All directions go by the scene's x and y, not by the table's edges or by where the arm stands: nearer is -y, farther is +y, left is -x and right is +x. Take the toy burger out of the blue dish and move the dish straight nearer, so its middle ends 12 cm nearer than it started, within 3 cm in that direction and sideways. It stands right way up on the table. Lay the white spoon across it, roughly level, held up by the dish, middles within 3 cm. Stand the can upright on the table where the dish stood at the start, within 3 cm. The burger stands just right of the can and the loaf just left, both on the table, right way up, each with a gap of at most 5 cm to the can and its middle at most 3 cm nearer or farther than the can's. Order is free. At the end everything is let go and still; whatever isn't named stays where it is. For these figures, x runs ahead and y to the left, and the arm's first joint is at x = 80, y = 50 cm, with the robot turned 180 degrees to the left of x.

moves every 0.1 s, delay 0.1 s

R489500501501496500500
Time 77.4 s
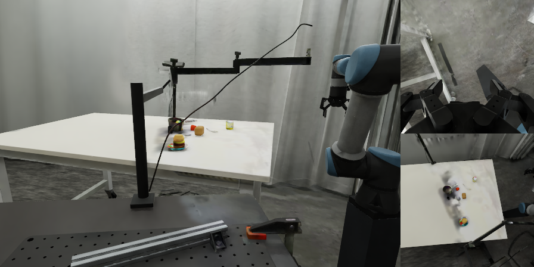C515 R671567555501600500582499442085

R478500503502493501500
R456500505504486501500
R444501506505483502500
R431502507505478502500
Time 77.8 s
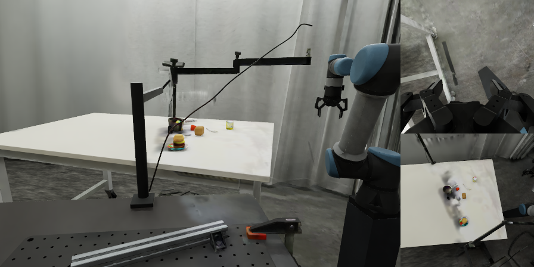C515 R658567557500600504589502455085

R429502508505478503500
R426502508505477502500
R426501508506477503500
R426502507506476502500
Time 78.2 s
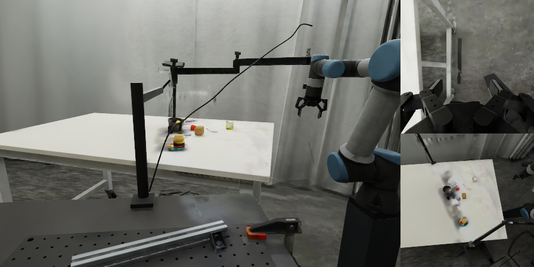C515 R636567559495599510597507478085

R426501508506476503500
R426501508506477502500
R426501508506477502500
R426501507506477502500
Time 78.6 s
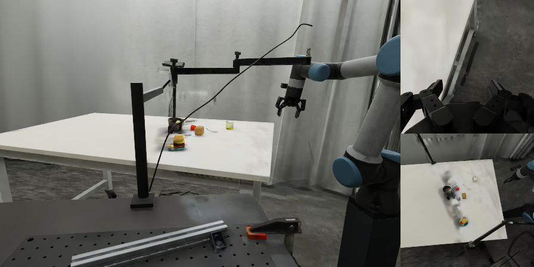C515 R606567562488598516599510511085

R426501507506476502500
R426501508506477503500
R426502508506477502500
R426501508506477502500
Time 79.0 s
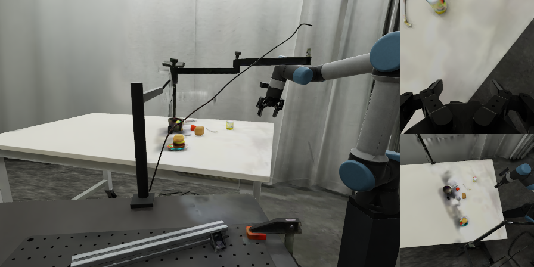C515 R582567565480596519592511537085

R426501507506476502500
R426501507506476503500
R426502507506476503500
R426502508506477502500
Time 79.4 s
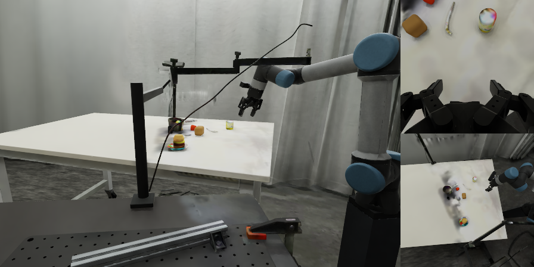C515 R552567568470594519574510566085

R426502508507477502500
R426502507506477502500
R426502507506476502500
R429502507506477502500
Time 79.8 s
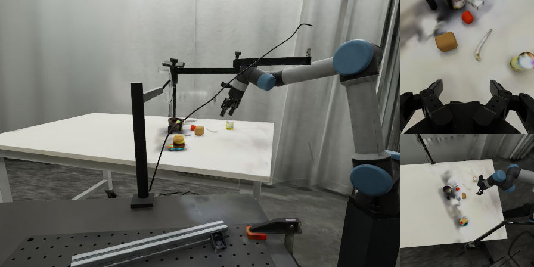C515 R525567570462591517552505585085

R433503506506479502500
R448503504504484501500
R460503503503487500500
R480503501501493500500
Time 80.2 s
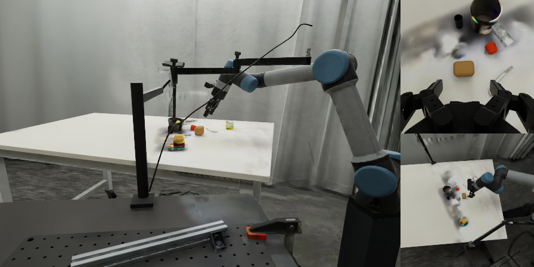C515 R505567572457589514532500595085

R491504500
R500503499
R501503500
R501503500
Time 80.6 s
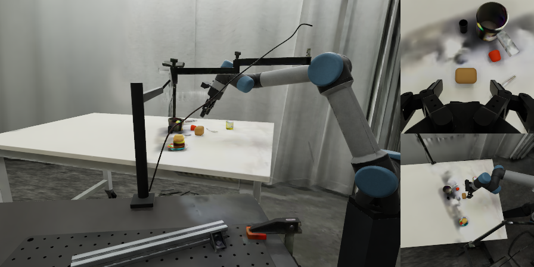C515 R503567572456589513529500596085

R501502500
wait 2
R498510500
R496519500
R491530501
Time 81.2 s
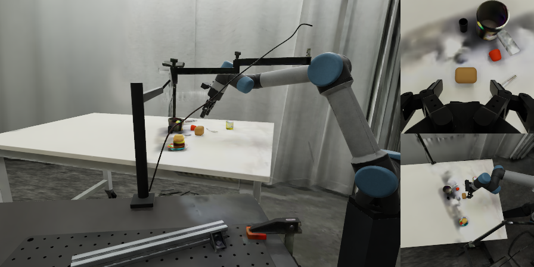C515 R502570573456589513529500596085

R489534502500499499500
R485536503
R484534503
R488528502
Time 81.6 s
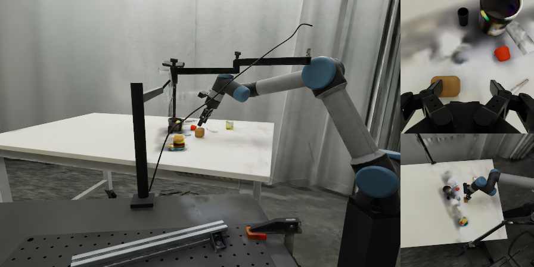C515 R498580573457589512528500596085

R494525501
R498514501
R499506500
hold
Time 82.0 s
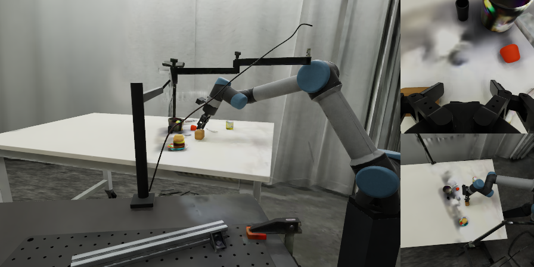C515 R496588574457589512528500596085

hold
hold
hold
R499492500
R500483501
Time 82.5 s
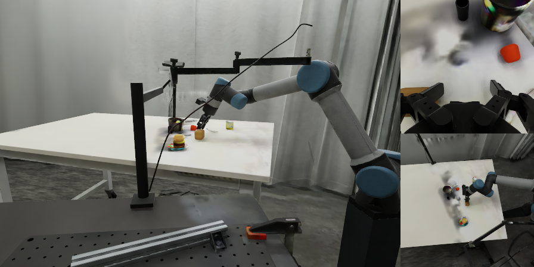C515 R496588574457589512528500596085

R501470497
R503461493
R508464475501499501500
R513471459501498501500
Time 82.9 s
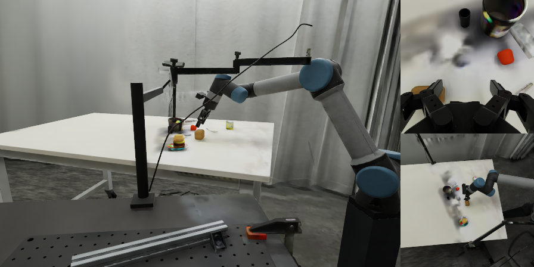C515 R497577571457590512528500596085

R515481449
R514483452500498501500
R511488462
R509490470500498501500
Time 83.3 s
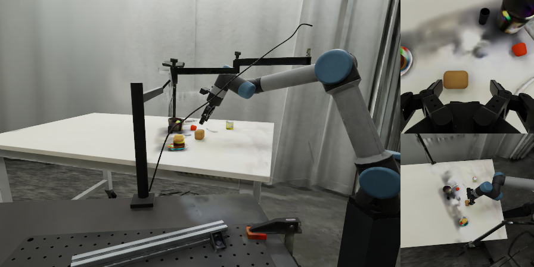C515 R502573556457589511526500597085

R504493485
R502495494
R500496500
R500497500
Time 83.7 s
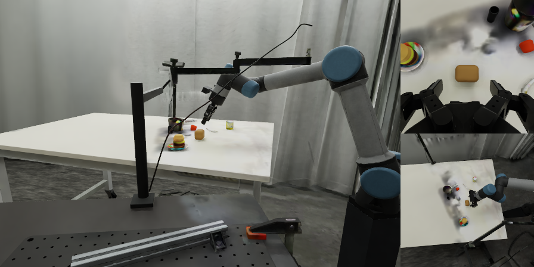C515 R503571550456589511524500597085

R500497500
R500497500
R500498500
hold
hold
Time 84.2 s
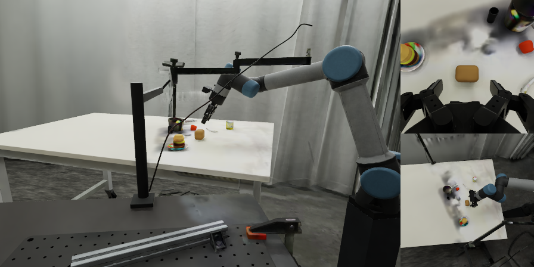C515 R503571550456589511524500597085

hold
R495510501
R491520503
R483533505
R480539505
R483538504
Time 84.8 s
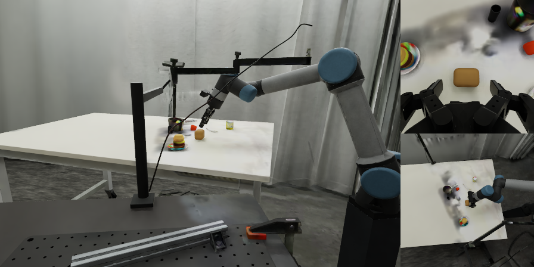C515 R500578551456589511524500597085

R490533502
R497519501
R499511500
R500504500
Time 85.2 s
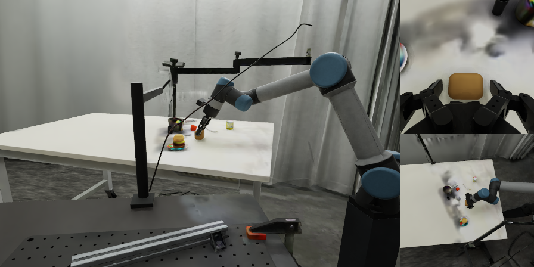C515 R496587552455589511524500597085

R500504499
R500504499
R500503500
R500502500
hold
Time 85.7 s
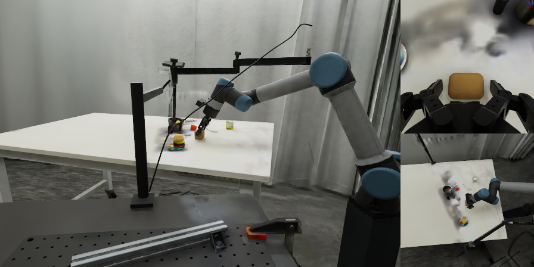C515 R496588552456589511524500597085

hold
hold
R500500500501500500460
R500500500501500499460
R500499500500500499460
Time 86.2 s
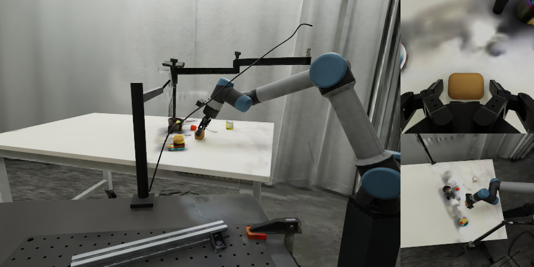C515 R496588552456589512524500597067

R500498500500500500460
R500498500500500500460
R500497501500500500460
R496487500500500500460
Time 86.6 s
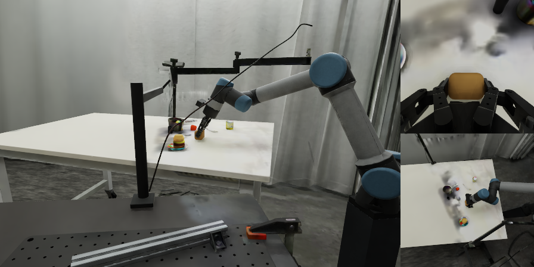C515 R496588552456589511524500597056

R492478499
R469477495500498500490
R450483492500496500490
R458492493500496500490
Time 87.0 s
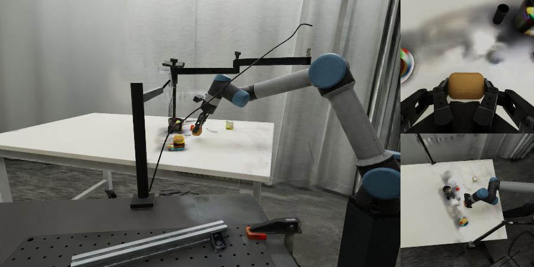C515 R487581551456589510522500597056

R482497497
hold
hold
hold
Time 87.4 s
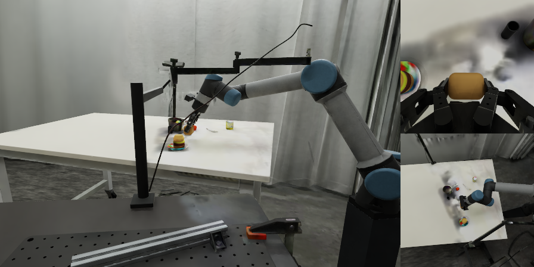C515 R482581550456589509521500598056

hold
R489499498
R478499495
R458501491
R447502488
R438503478
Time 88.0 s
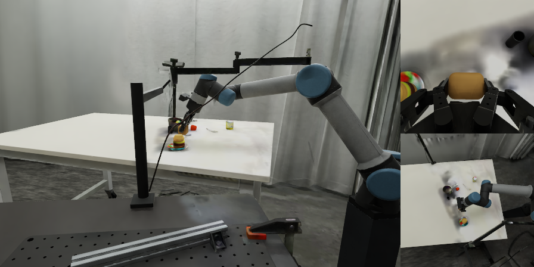C515 R473580548456589509521500598056

R438503469
R453504451
R467504439
R486504433
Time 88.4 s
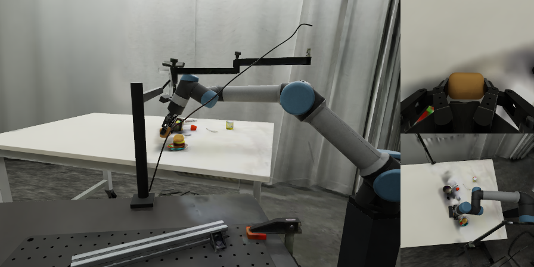C515 R453581535456589509521500598056

R493502436
R500505451
R500506464
R500511483
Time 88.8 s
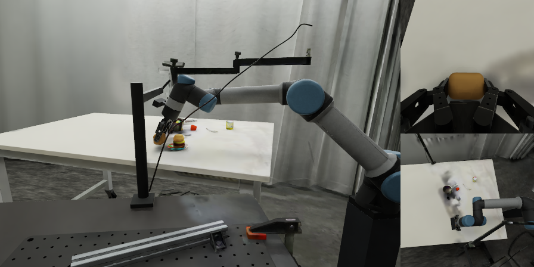C515 R451584514456589509521500598056

R500513490
R500509498
R500503498
hold
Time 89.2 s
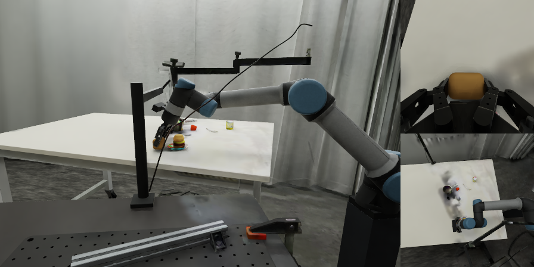C515 R451587511456589509521500598056

hold
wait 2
R500501500500500500524
R500502500500500500524
R500501500500500500524
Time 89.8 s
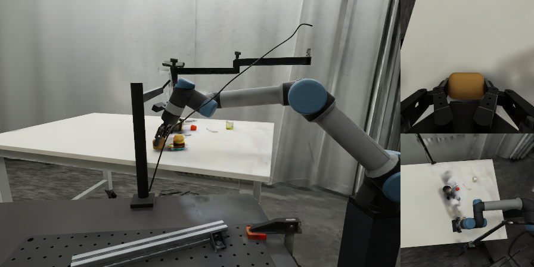C515 R451587510456589509521500598059

R500501500500500500517
R505490499
R511478498
R519463496
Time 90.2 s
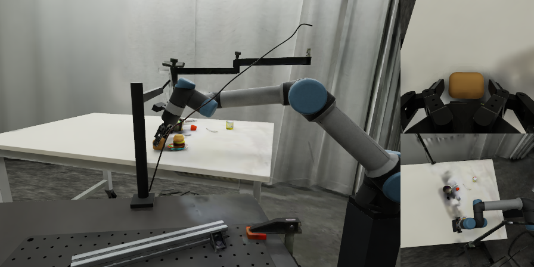C515 R452586510456589509521500598080

R523456495
R534456498500498500500
R542460502500495500500
R554471509500491500500
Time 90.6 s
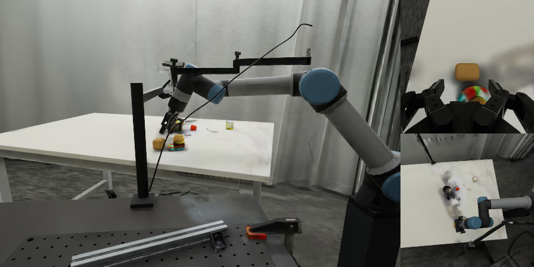C515 R463570509456589508518500598080

R560478512500488500500
R548497511500490500500
R530510507500494500500
R510513503
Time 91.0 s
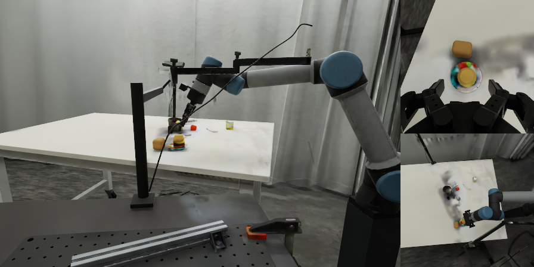C515 R480568512455589503507500600080

R505505502
R500498501
R500498501
R500498501
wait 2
R494509500
R487519499
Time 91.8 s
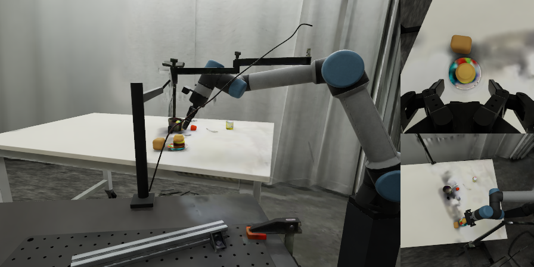C515 R481569513455589503506500600080

R480533499
R478539499
R484538500
R491533500
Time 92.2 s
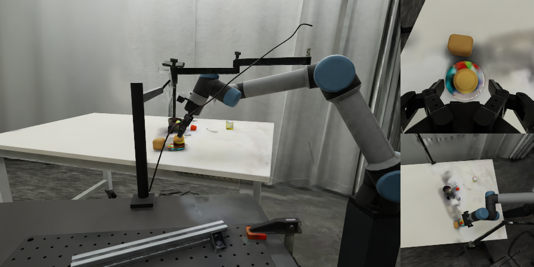C515 R474581513455589503506500600080

R497519500
R498511499
R499504499
R499504499
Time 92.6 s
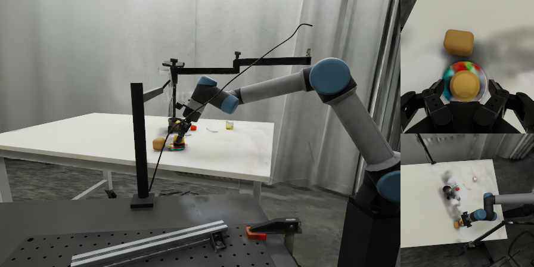C515 R473586513455589503506500600080

R500504499
R500504499
R500503499
hold
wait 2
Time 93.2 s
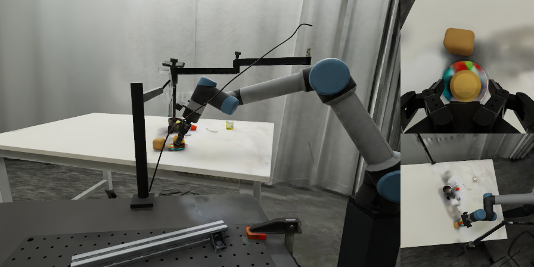C515 R473586513455589503506500600080

hold
R500499500500500501460
R499499500500500501460
R500498500500500501460
R500497500500500500460
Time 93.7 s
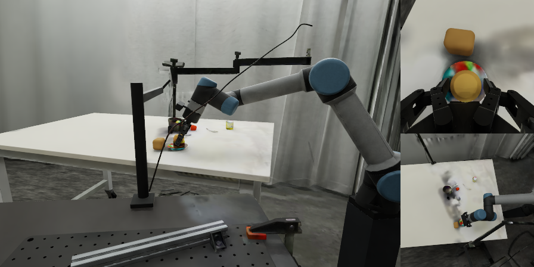C515 R473586513455589503506500600048

R501497500500500500460
R500497500500500500460
R502490501500500501460
R504483501500500501460
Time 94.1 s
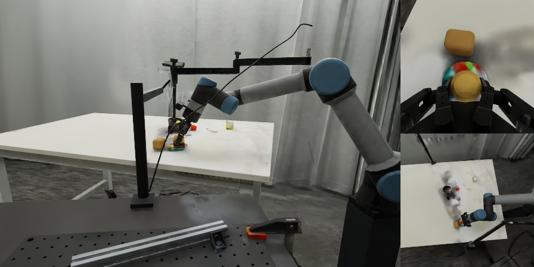C515 R473586513455589503506500600046

R504484501
R502492500
R501496500
R501497501
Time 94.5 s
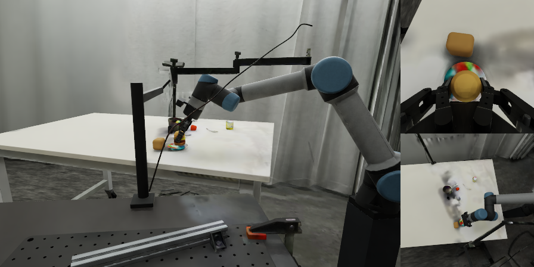C515 R474582513454589503506500600046

R501497501
R500497501
R500498500
hold
hold
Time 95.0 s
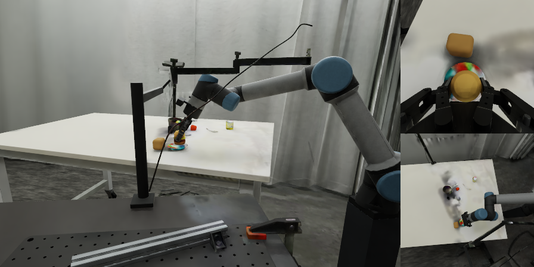C515 R474582513454589503506500600046

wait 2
R510494501
R519490502
R535481503
R544477503
R543489503
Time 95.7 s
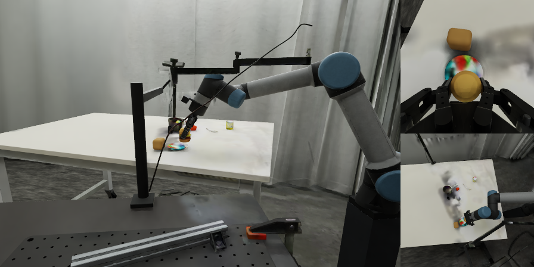C515 R484576514454589503506500600046

R535506503
R518524502
R509529501
R500528500
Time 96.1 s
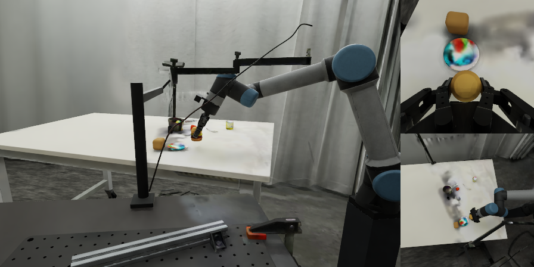C515 R493580514454589503506500600046

R500524500
R500514500
R500508500
R500504500
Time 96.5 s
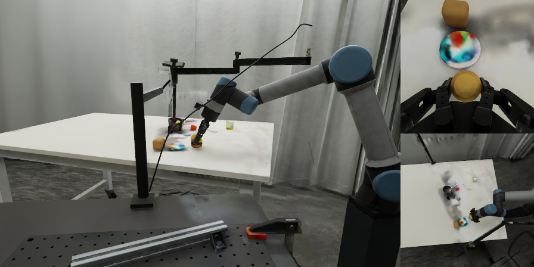C515 R493586514454589503506500600046

R500503500
R500503500
R500503500
R500503500
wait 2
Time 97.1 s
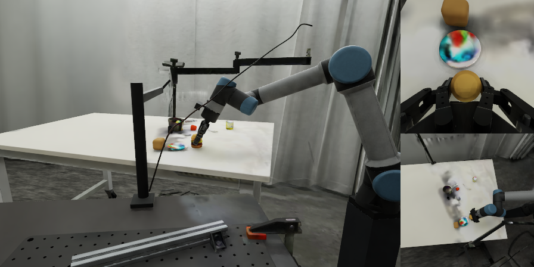C515 R493586514454589503506500600046

hold
hold
R500502500500500499524
R500503500500500499524
R500502500500500500524
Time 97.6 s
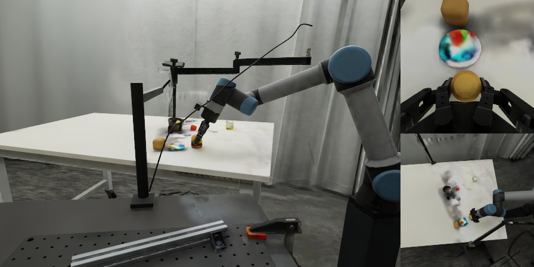C515 R493587515455589503506500600053

R500500499500500500517
R500486499
R500472500
R499454500
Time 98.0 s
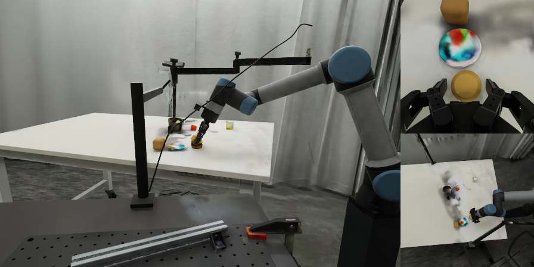C515 R493584514455589503506500600070

R499447500
R482463505498496497500
R466486511496492494500
R451515516494488491482
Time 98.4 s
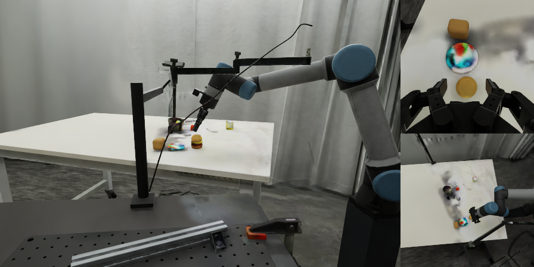C515 R488572516459591499502502600070

R449528516494488490482
R457530513495490491472
R467523511496493493487
R484511505498496497489
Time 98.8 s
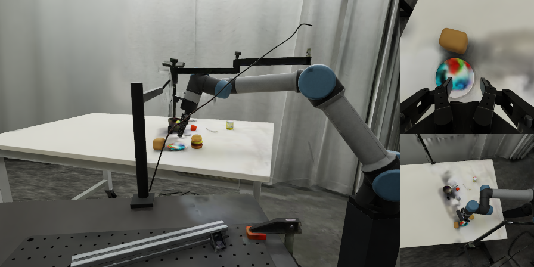C515 R472581521470595488490509599041

R493504502
hold
R500498499
R500497499
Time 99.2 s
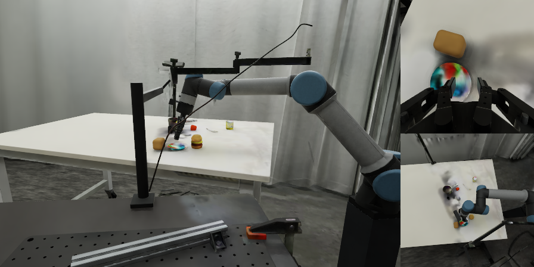C515 R471583522471595487488510599040

R500497500
R500498500
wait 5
R500505499
R500511499500501500500
R500515499
R500514500
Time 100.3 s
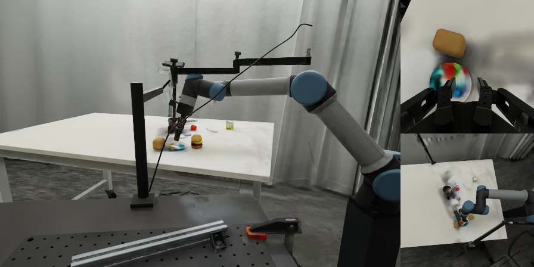C515 R471586521471595487489510599040

R500509500
R500506500
R501504493500500501500
R502503486500500502500
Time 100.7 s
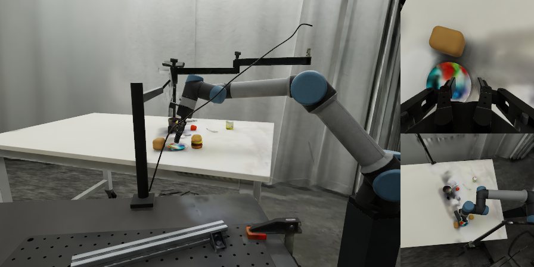C515 R471587521470595487489510599040

R503503477499500503500
R503501473499501504500
R504501468499501505500
R504500466500501505500
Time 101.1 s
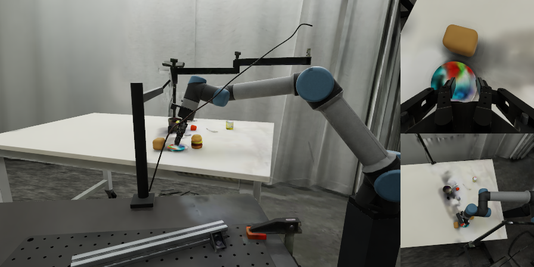C515 R472588512465593487490510599040

R504500465500500505500
R503500465499500505500
R504500464499500505500
R504501465499501505500
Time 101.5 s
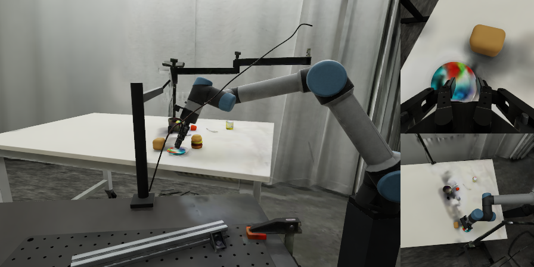C515 R473588501460591486489510599040

R504501468500501505500
R503501471500501505500
R502500482
R501500492
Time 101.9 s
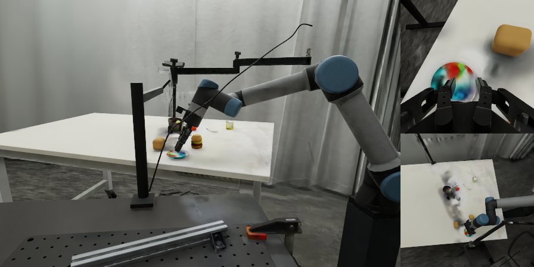C515 R474588489454588486489510599040

hold
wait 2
R501491503
R501481505
R506478526500508499500
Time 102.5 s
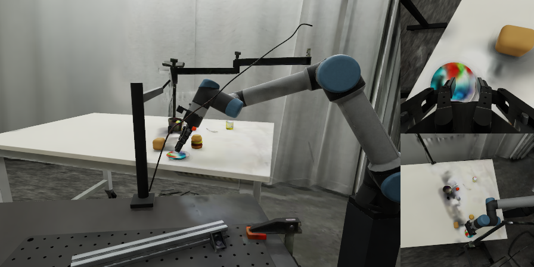C515 R475585490454588486489510599040

R509482545501515499500
R513488565501522498500
R514491569502522499500
R515493572502523499505
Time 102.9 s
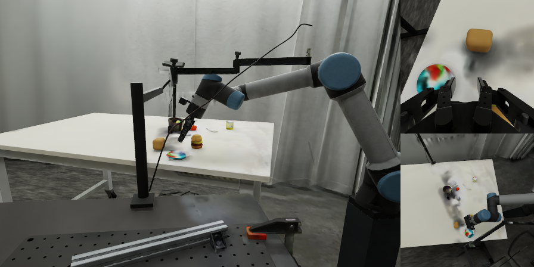C515 R478580506454589496508509599040

R516493572502523499505
R519493571501523498507
R522493570501523498500
R527494568502523498500
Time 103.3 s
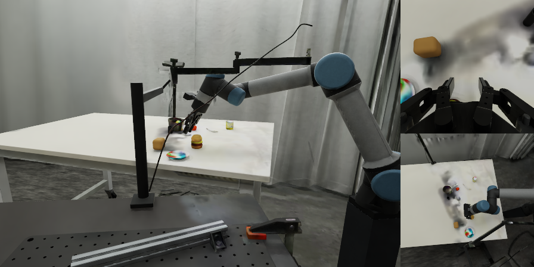C515 R484577531456589510536507593046

R531493566502524499500
R538492563502524499500
R542493561501523499500
R545493558502523498506
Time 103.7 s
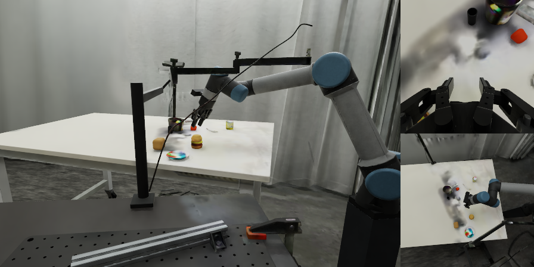C515 R497574558464590526564504577047

R546494557502523498506
R544494554502522499506
R542495552501520499500
R533496540501516499500
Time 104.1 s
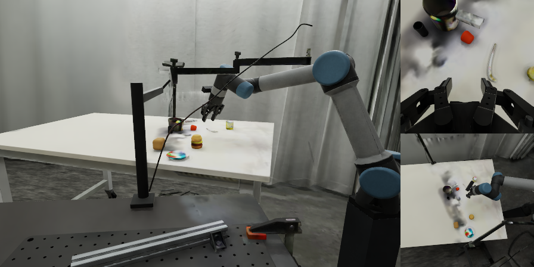C515 R511572575473589536581501559053

R526497530501512499500
R513498515500506500500
R506500507
hold
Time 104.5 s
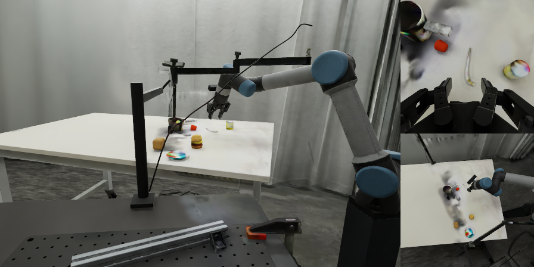C515 R518571585478589539588500548054

hold
hold
R498508506500501499491
R495516510500502499491
R491528518500502500475
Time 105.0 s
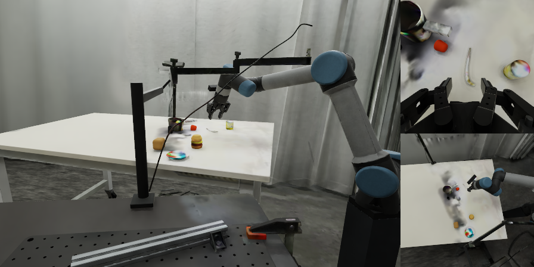C515 R518572586479589540588500547049

R489535521500502500483
R490535522500501500484
R491531518
R495524512
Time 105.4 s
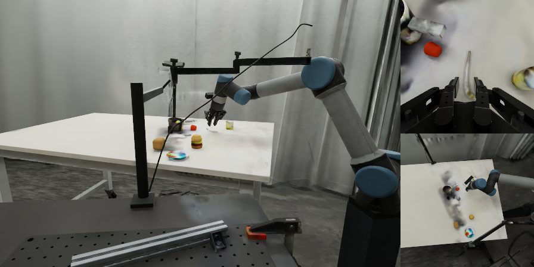C515 R515583592480589540589500545028

R496521506
R499512502
R499507501
R500503501
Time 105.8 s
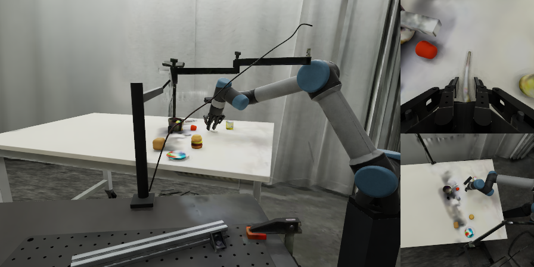C515 R514589595480589540589500545028

R500503500
R500503500
R500503500
R499502500
hold
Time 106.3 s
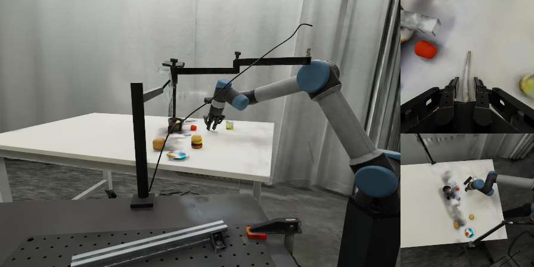C515 R514589595480589540589500545028

hold
hold
hold
R500501500500500500472
R500501500500500500472
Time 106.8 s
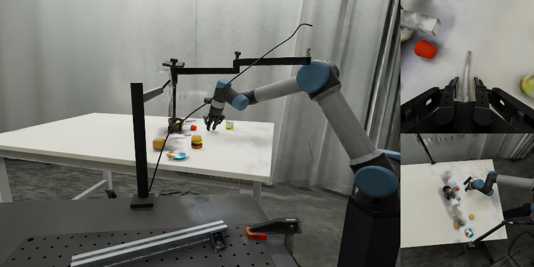C515 R514589595480589540589500545026

R500501500500500500474
R500501500500500500490
R500501500500500500491
R500501500500500500491
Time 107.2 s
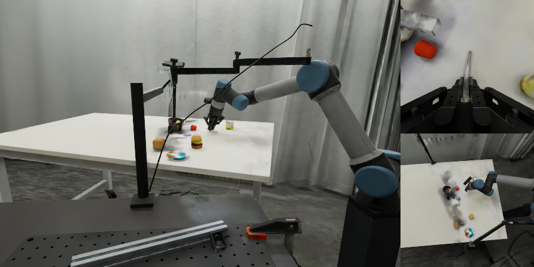C515 R514590595480589540589500545009

R500489500500500500491
R500478500
R500460500
R500450499
R500462499
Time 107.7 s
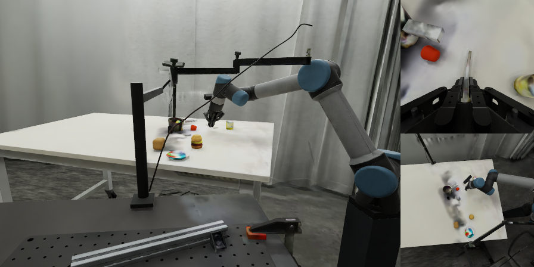C515 R514579595480590540589500545009

R500480499
R500495500
R500495500
R500496500
R501496500
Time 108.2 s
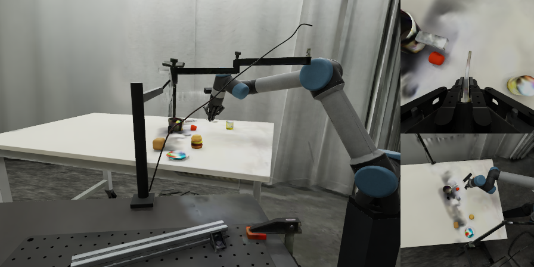C515 R513575595480589540589500545009

R501497500
R500497500
hold
hold
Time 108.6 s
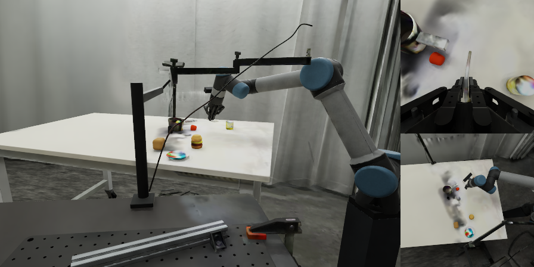C515 R513574595480589540589500545009

hold
hold
R494500489500495500491
R487499479500489500491
R475498460500478500491
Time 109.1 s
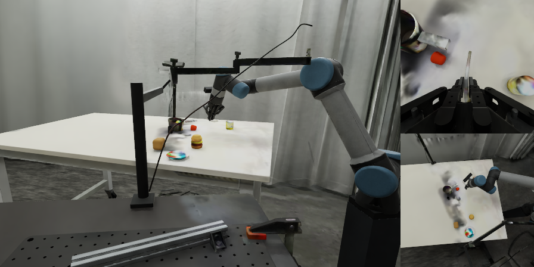C515 R512574592478589539587500550009

R467497449500471500491
R461497437500465500491
R459496435500464500491
R460496432501463500491
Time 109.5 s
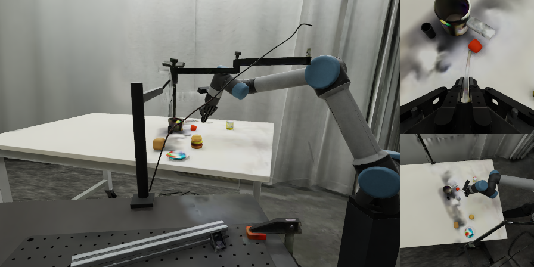C515 R499573571464589527560500580009

R462496431501463500491
R467496428500462500491
R470496427500462500491
R476496425500462500491
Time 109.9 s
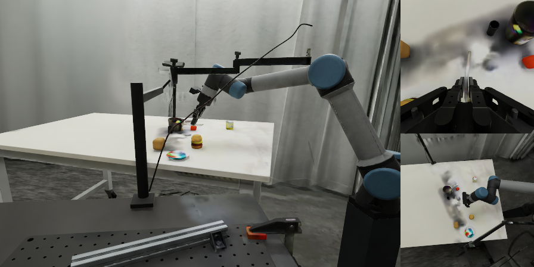C515 R488572549456589511523500597009

R480496424500463500491
R485496422500463500491
R486496422500463500491
R488498424500464501491
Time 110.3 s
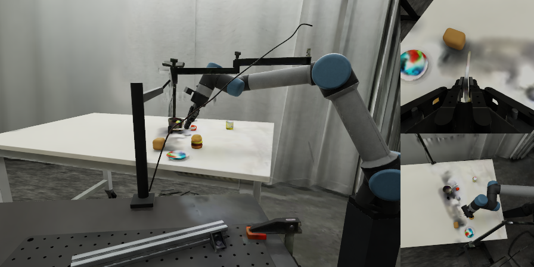C515 R481571518457589487471500596009

R488499427500464500491
R492509439500476500491
R496517449500486500491
R501527460499497500491
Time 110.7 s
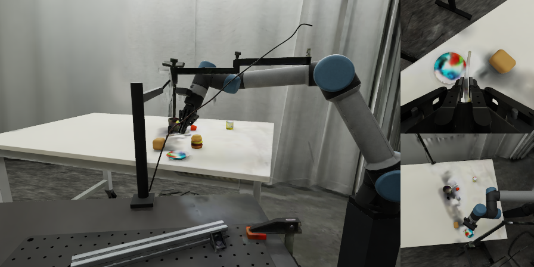C515 R479572497463589474442500582009

R502528462
R502527471
R502523478
R501517489
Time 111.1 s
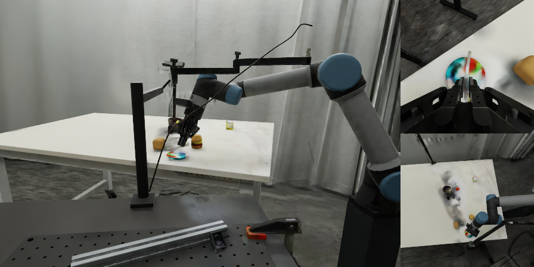C515 R479582484463589473441500581009

R501515494
R500509498
R500507499
R500503499
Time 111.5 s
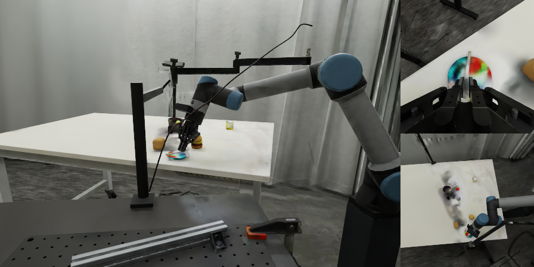C515 R480585483463589473441500581009

R500503500
R500502500
hold
hold
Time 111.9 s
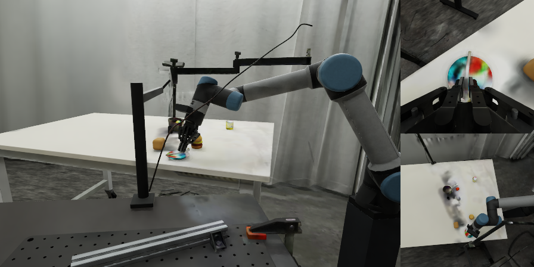C515 R480586482463589473441500581009

hold
hold
R500502500500500500517
R500502500500500500517
R500502500500500500517
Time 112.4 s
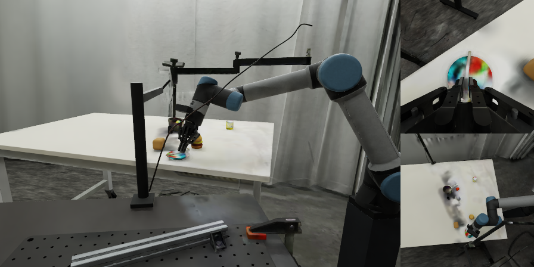C515 R480586482463589473441500581020

R500501500500500500506
R505490503
R510478507
R520466515
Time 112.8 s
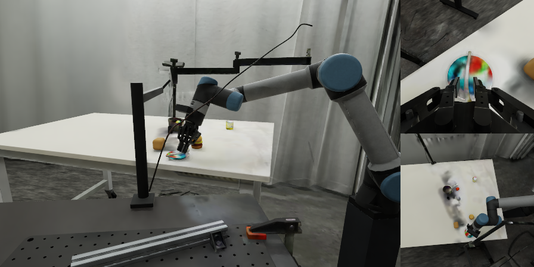C515 R481584483464589473441500581026

R526462521
R540470534501503500505
R549482543500506500505
R557492550500508500509
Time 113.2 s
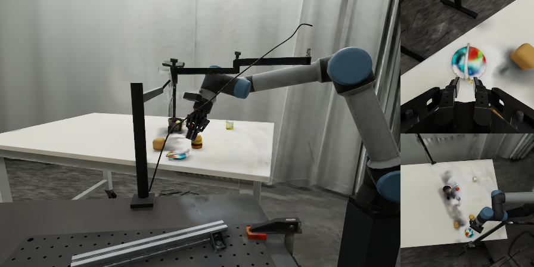C515 R494574494463590475443500582031

R557494551500508501505
R558495551501508501509
R558495551500508501500
R557495551500508501508
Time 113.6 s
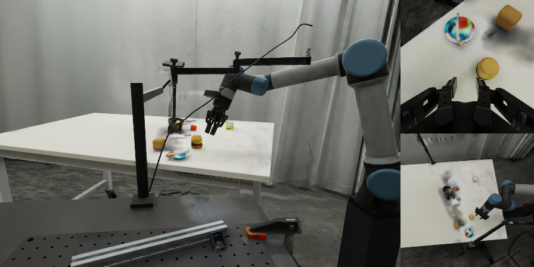C515 R514574513461589478452500588040

R557495552500508501500
R553495556501508500508
R549495559500508500505
R540496565500508500509
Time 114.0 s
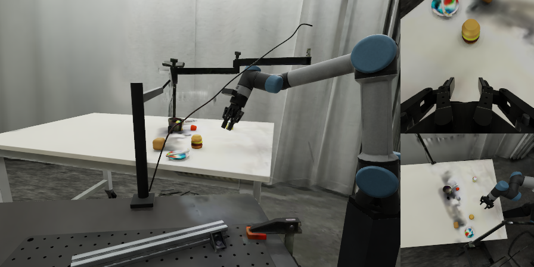C515 R531573530459589482460500592046

R534497568500508501505
R524496572500508501509
R518496574500508500505
R513497576500508500509
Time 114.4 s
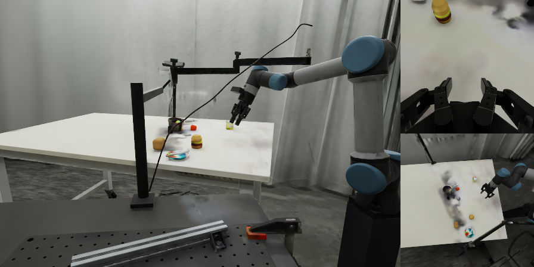C515 R542572555457589486470500595055

R512497576500508500500
R512497576500508500508
R512497576500508500500
R512498574500507500508
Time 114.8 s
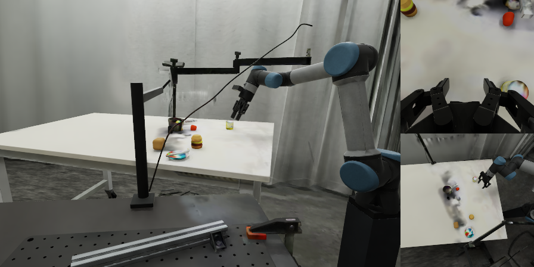C515 R546572586456589491481500598066

R511498571500507501500
R509498556500505500506
R507498543500504500500
R504498521
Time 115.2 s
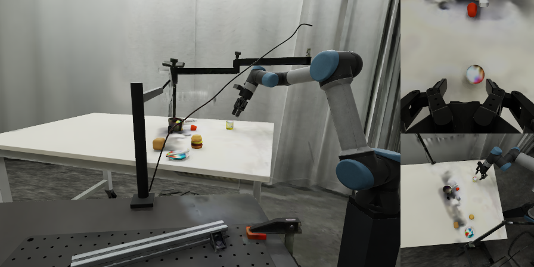C515 R549571606455589494487500599071

R502498509
R500498500
R500498500
R500497500
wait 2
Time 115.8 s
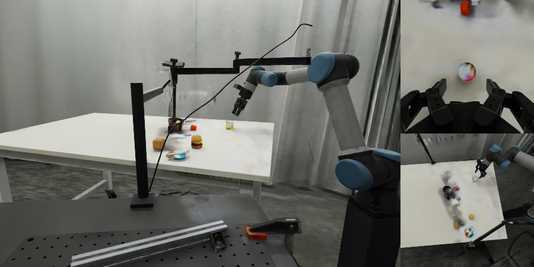C515 R550571609455589495488500599072

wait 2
R494509500
R489520499
R481533498
R477538497
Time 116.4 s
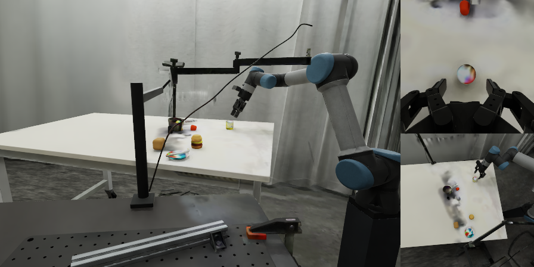C515 R547575609455589495488500599072

R481538497
R489534498
R497521499
R498511499
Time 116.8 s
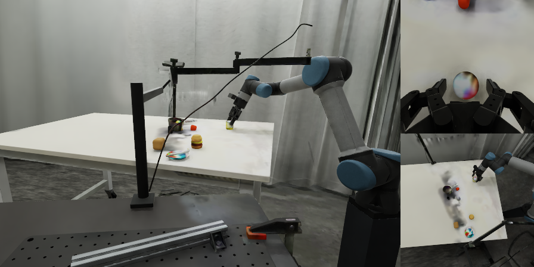C515 R541587609455589495488500599072

R499504499
R500504499
R500504500
R500503500
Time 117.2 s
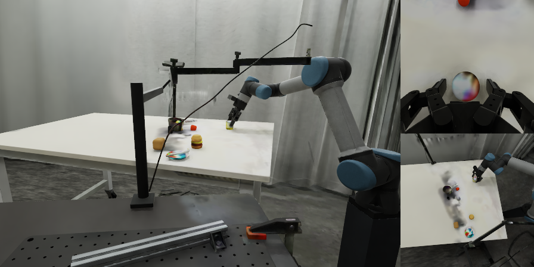C515 R541587608455589495488500599072

hold
hold
hold
R500500499500501500460
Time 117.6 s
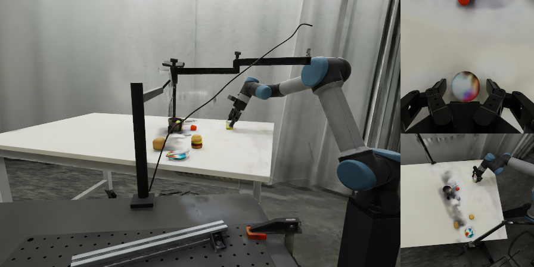C515 R541588608455589495488500599072

R500499499500501500460
R500498499500501500460
R500497500500500501460
R500496500500500501460
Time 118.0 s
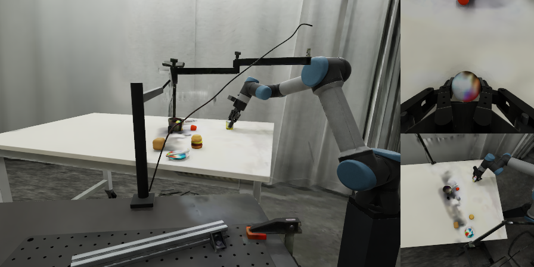C515 R541588608455589495489500599041

R500495500500500500460
R498486498501500500460
R496478496
R496481496
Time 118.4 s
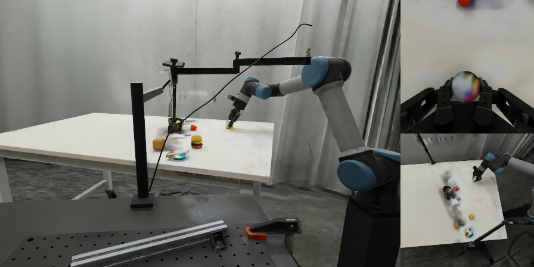C515 R541586608455589495489500599040

R498489498
R500495500
R500495500
R500496500
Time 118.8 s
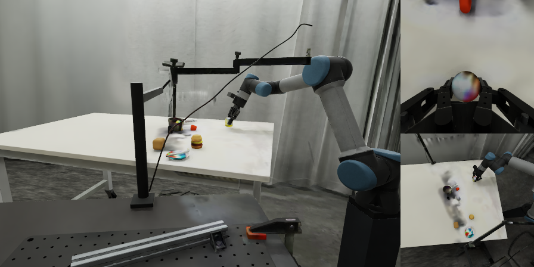C515 R540583607455589495489500599040

hold
hold
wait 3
R492500492500501500490
R483500484500502500490
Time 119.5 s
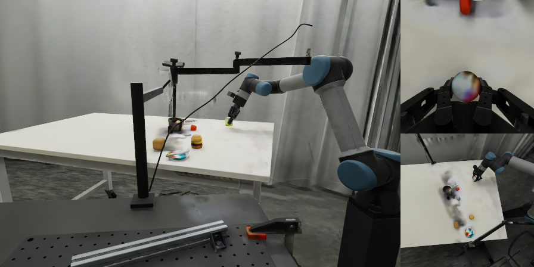C515 R540582607455589496489500599040

R468501469500504500490
R458501461500505500490
R449501452500506500490
R447501449500506500490
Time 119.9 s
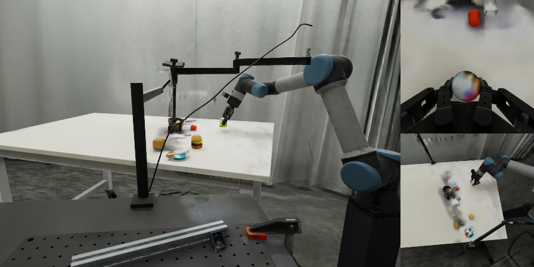C515 R526582594454589498495499600040

R446502447500506500490
R447503447499506499490
R448504445499506499490
R450504444500507499490
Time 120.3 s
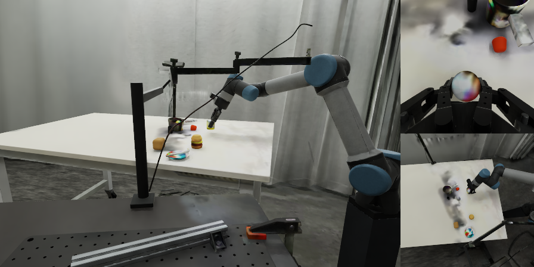C515 R509581577454589501502500600040

R454504441500507500490
R457504439500507500490
R461504436500506500490
R463505435500506500490
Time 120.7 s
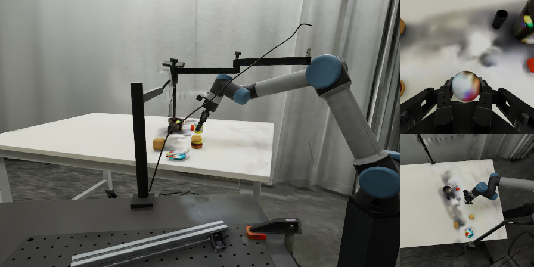C515 R493581555454589505510500599040

R465505434500506500490
R465505434500506500490
R467504436500506499490
R469504439500506499490
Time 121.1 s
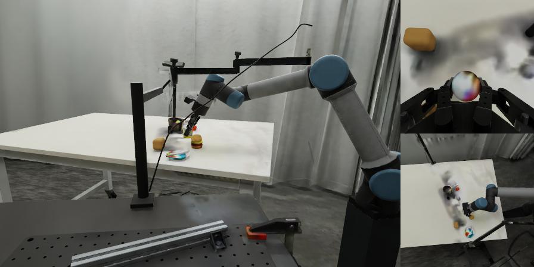C515 R479581528455589509519500598040

R476507453500505499490
R482512466500504500490
R491517484
R495520491
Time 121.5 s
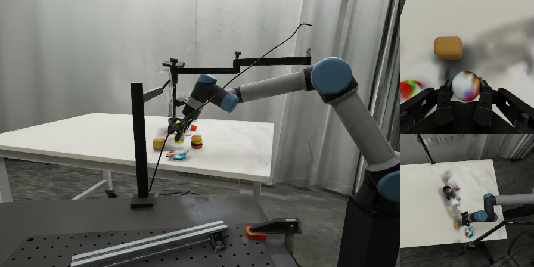C515 R472583514455589511524500597040

R499516498
R499511499
R500506500
R500506500
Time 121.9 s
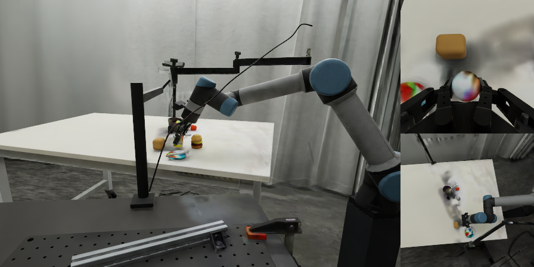C515 R472586513455589511524500597040

R500506500
R500506500
R500504500
R500502500
hold
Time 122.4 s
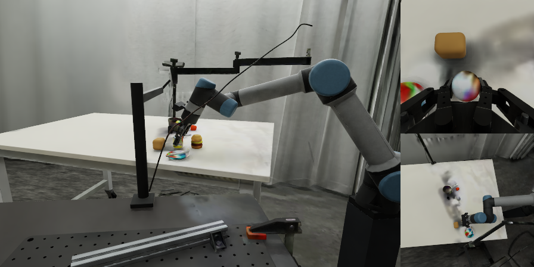C515 R472587514456589511524500597040

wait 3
R500502500500499500526
R500503500500499500526
R500503500500500500526
R500501500500500500519
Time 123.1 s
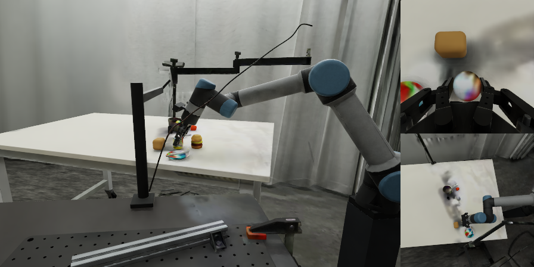C515 R472588513456589511523500597054

R505490499500500500505
R510478498
R518464496
R521457496
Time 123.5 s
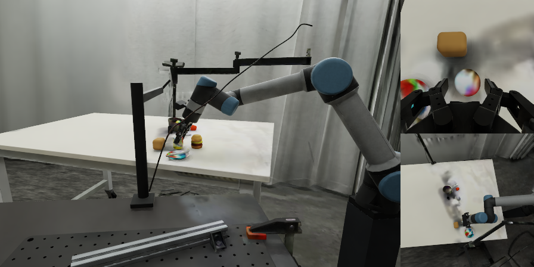C515 R475582513456589511523500597066

R523456507500495500505
R522459520500489500505
R518473541500481500515
R513482553500476500510
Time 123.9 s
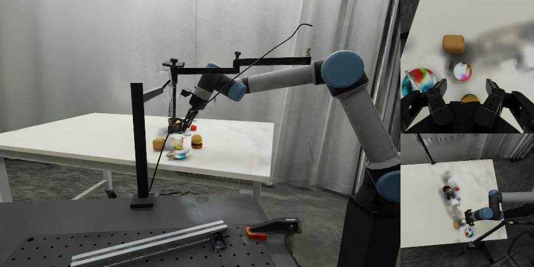C515 R482569518456589506512500599071

R508491551500478500513
R505493539500483500500
R503496520500492501500
R501497509500496501500
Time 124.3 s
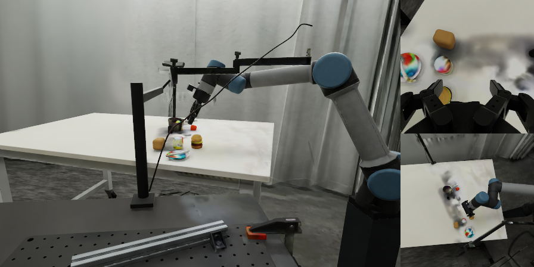C515 R484567533456589495489500599084

R500498501
R500497501
R500497501
R500498501
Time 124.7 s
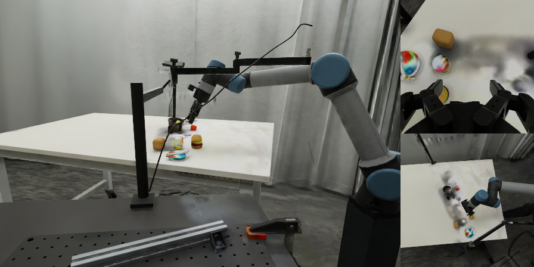C515 R484567533455589495488500599084

R500498501
hold
hold
hold
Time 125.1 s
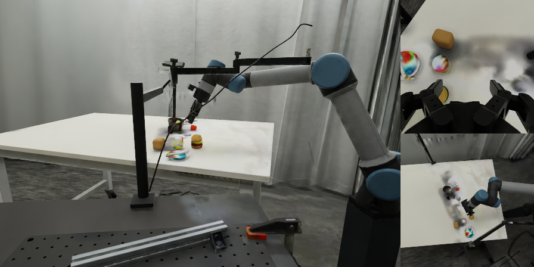C515 R484567533455589495488500599084

hold
hold
hold
hold
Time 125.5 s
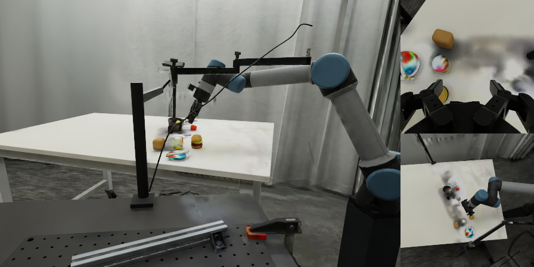C515 R484567533455589495488500599084

hold
hold
hold
hold
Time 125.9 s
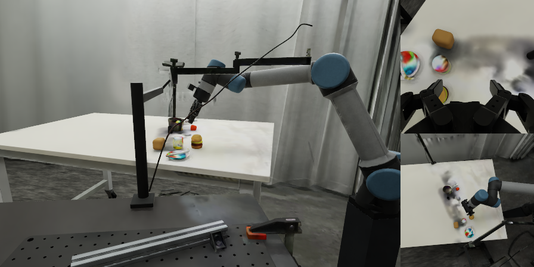C515 R484567533455589495488500599084

done
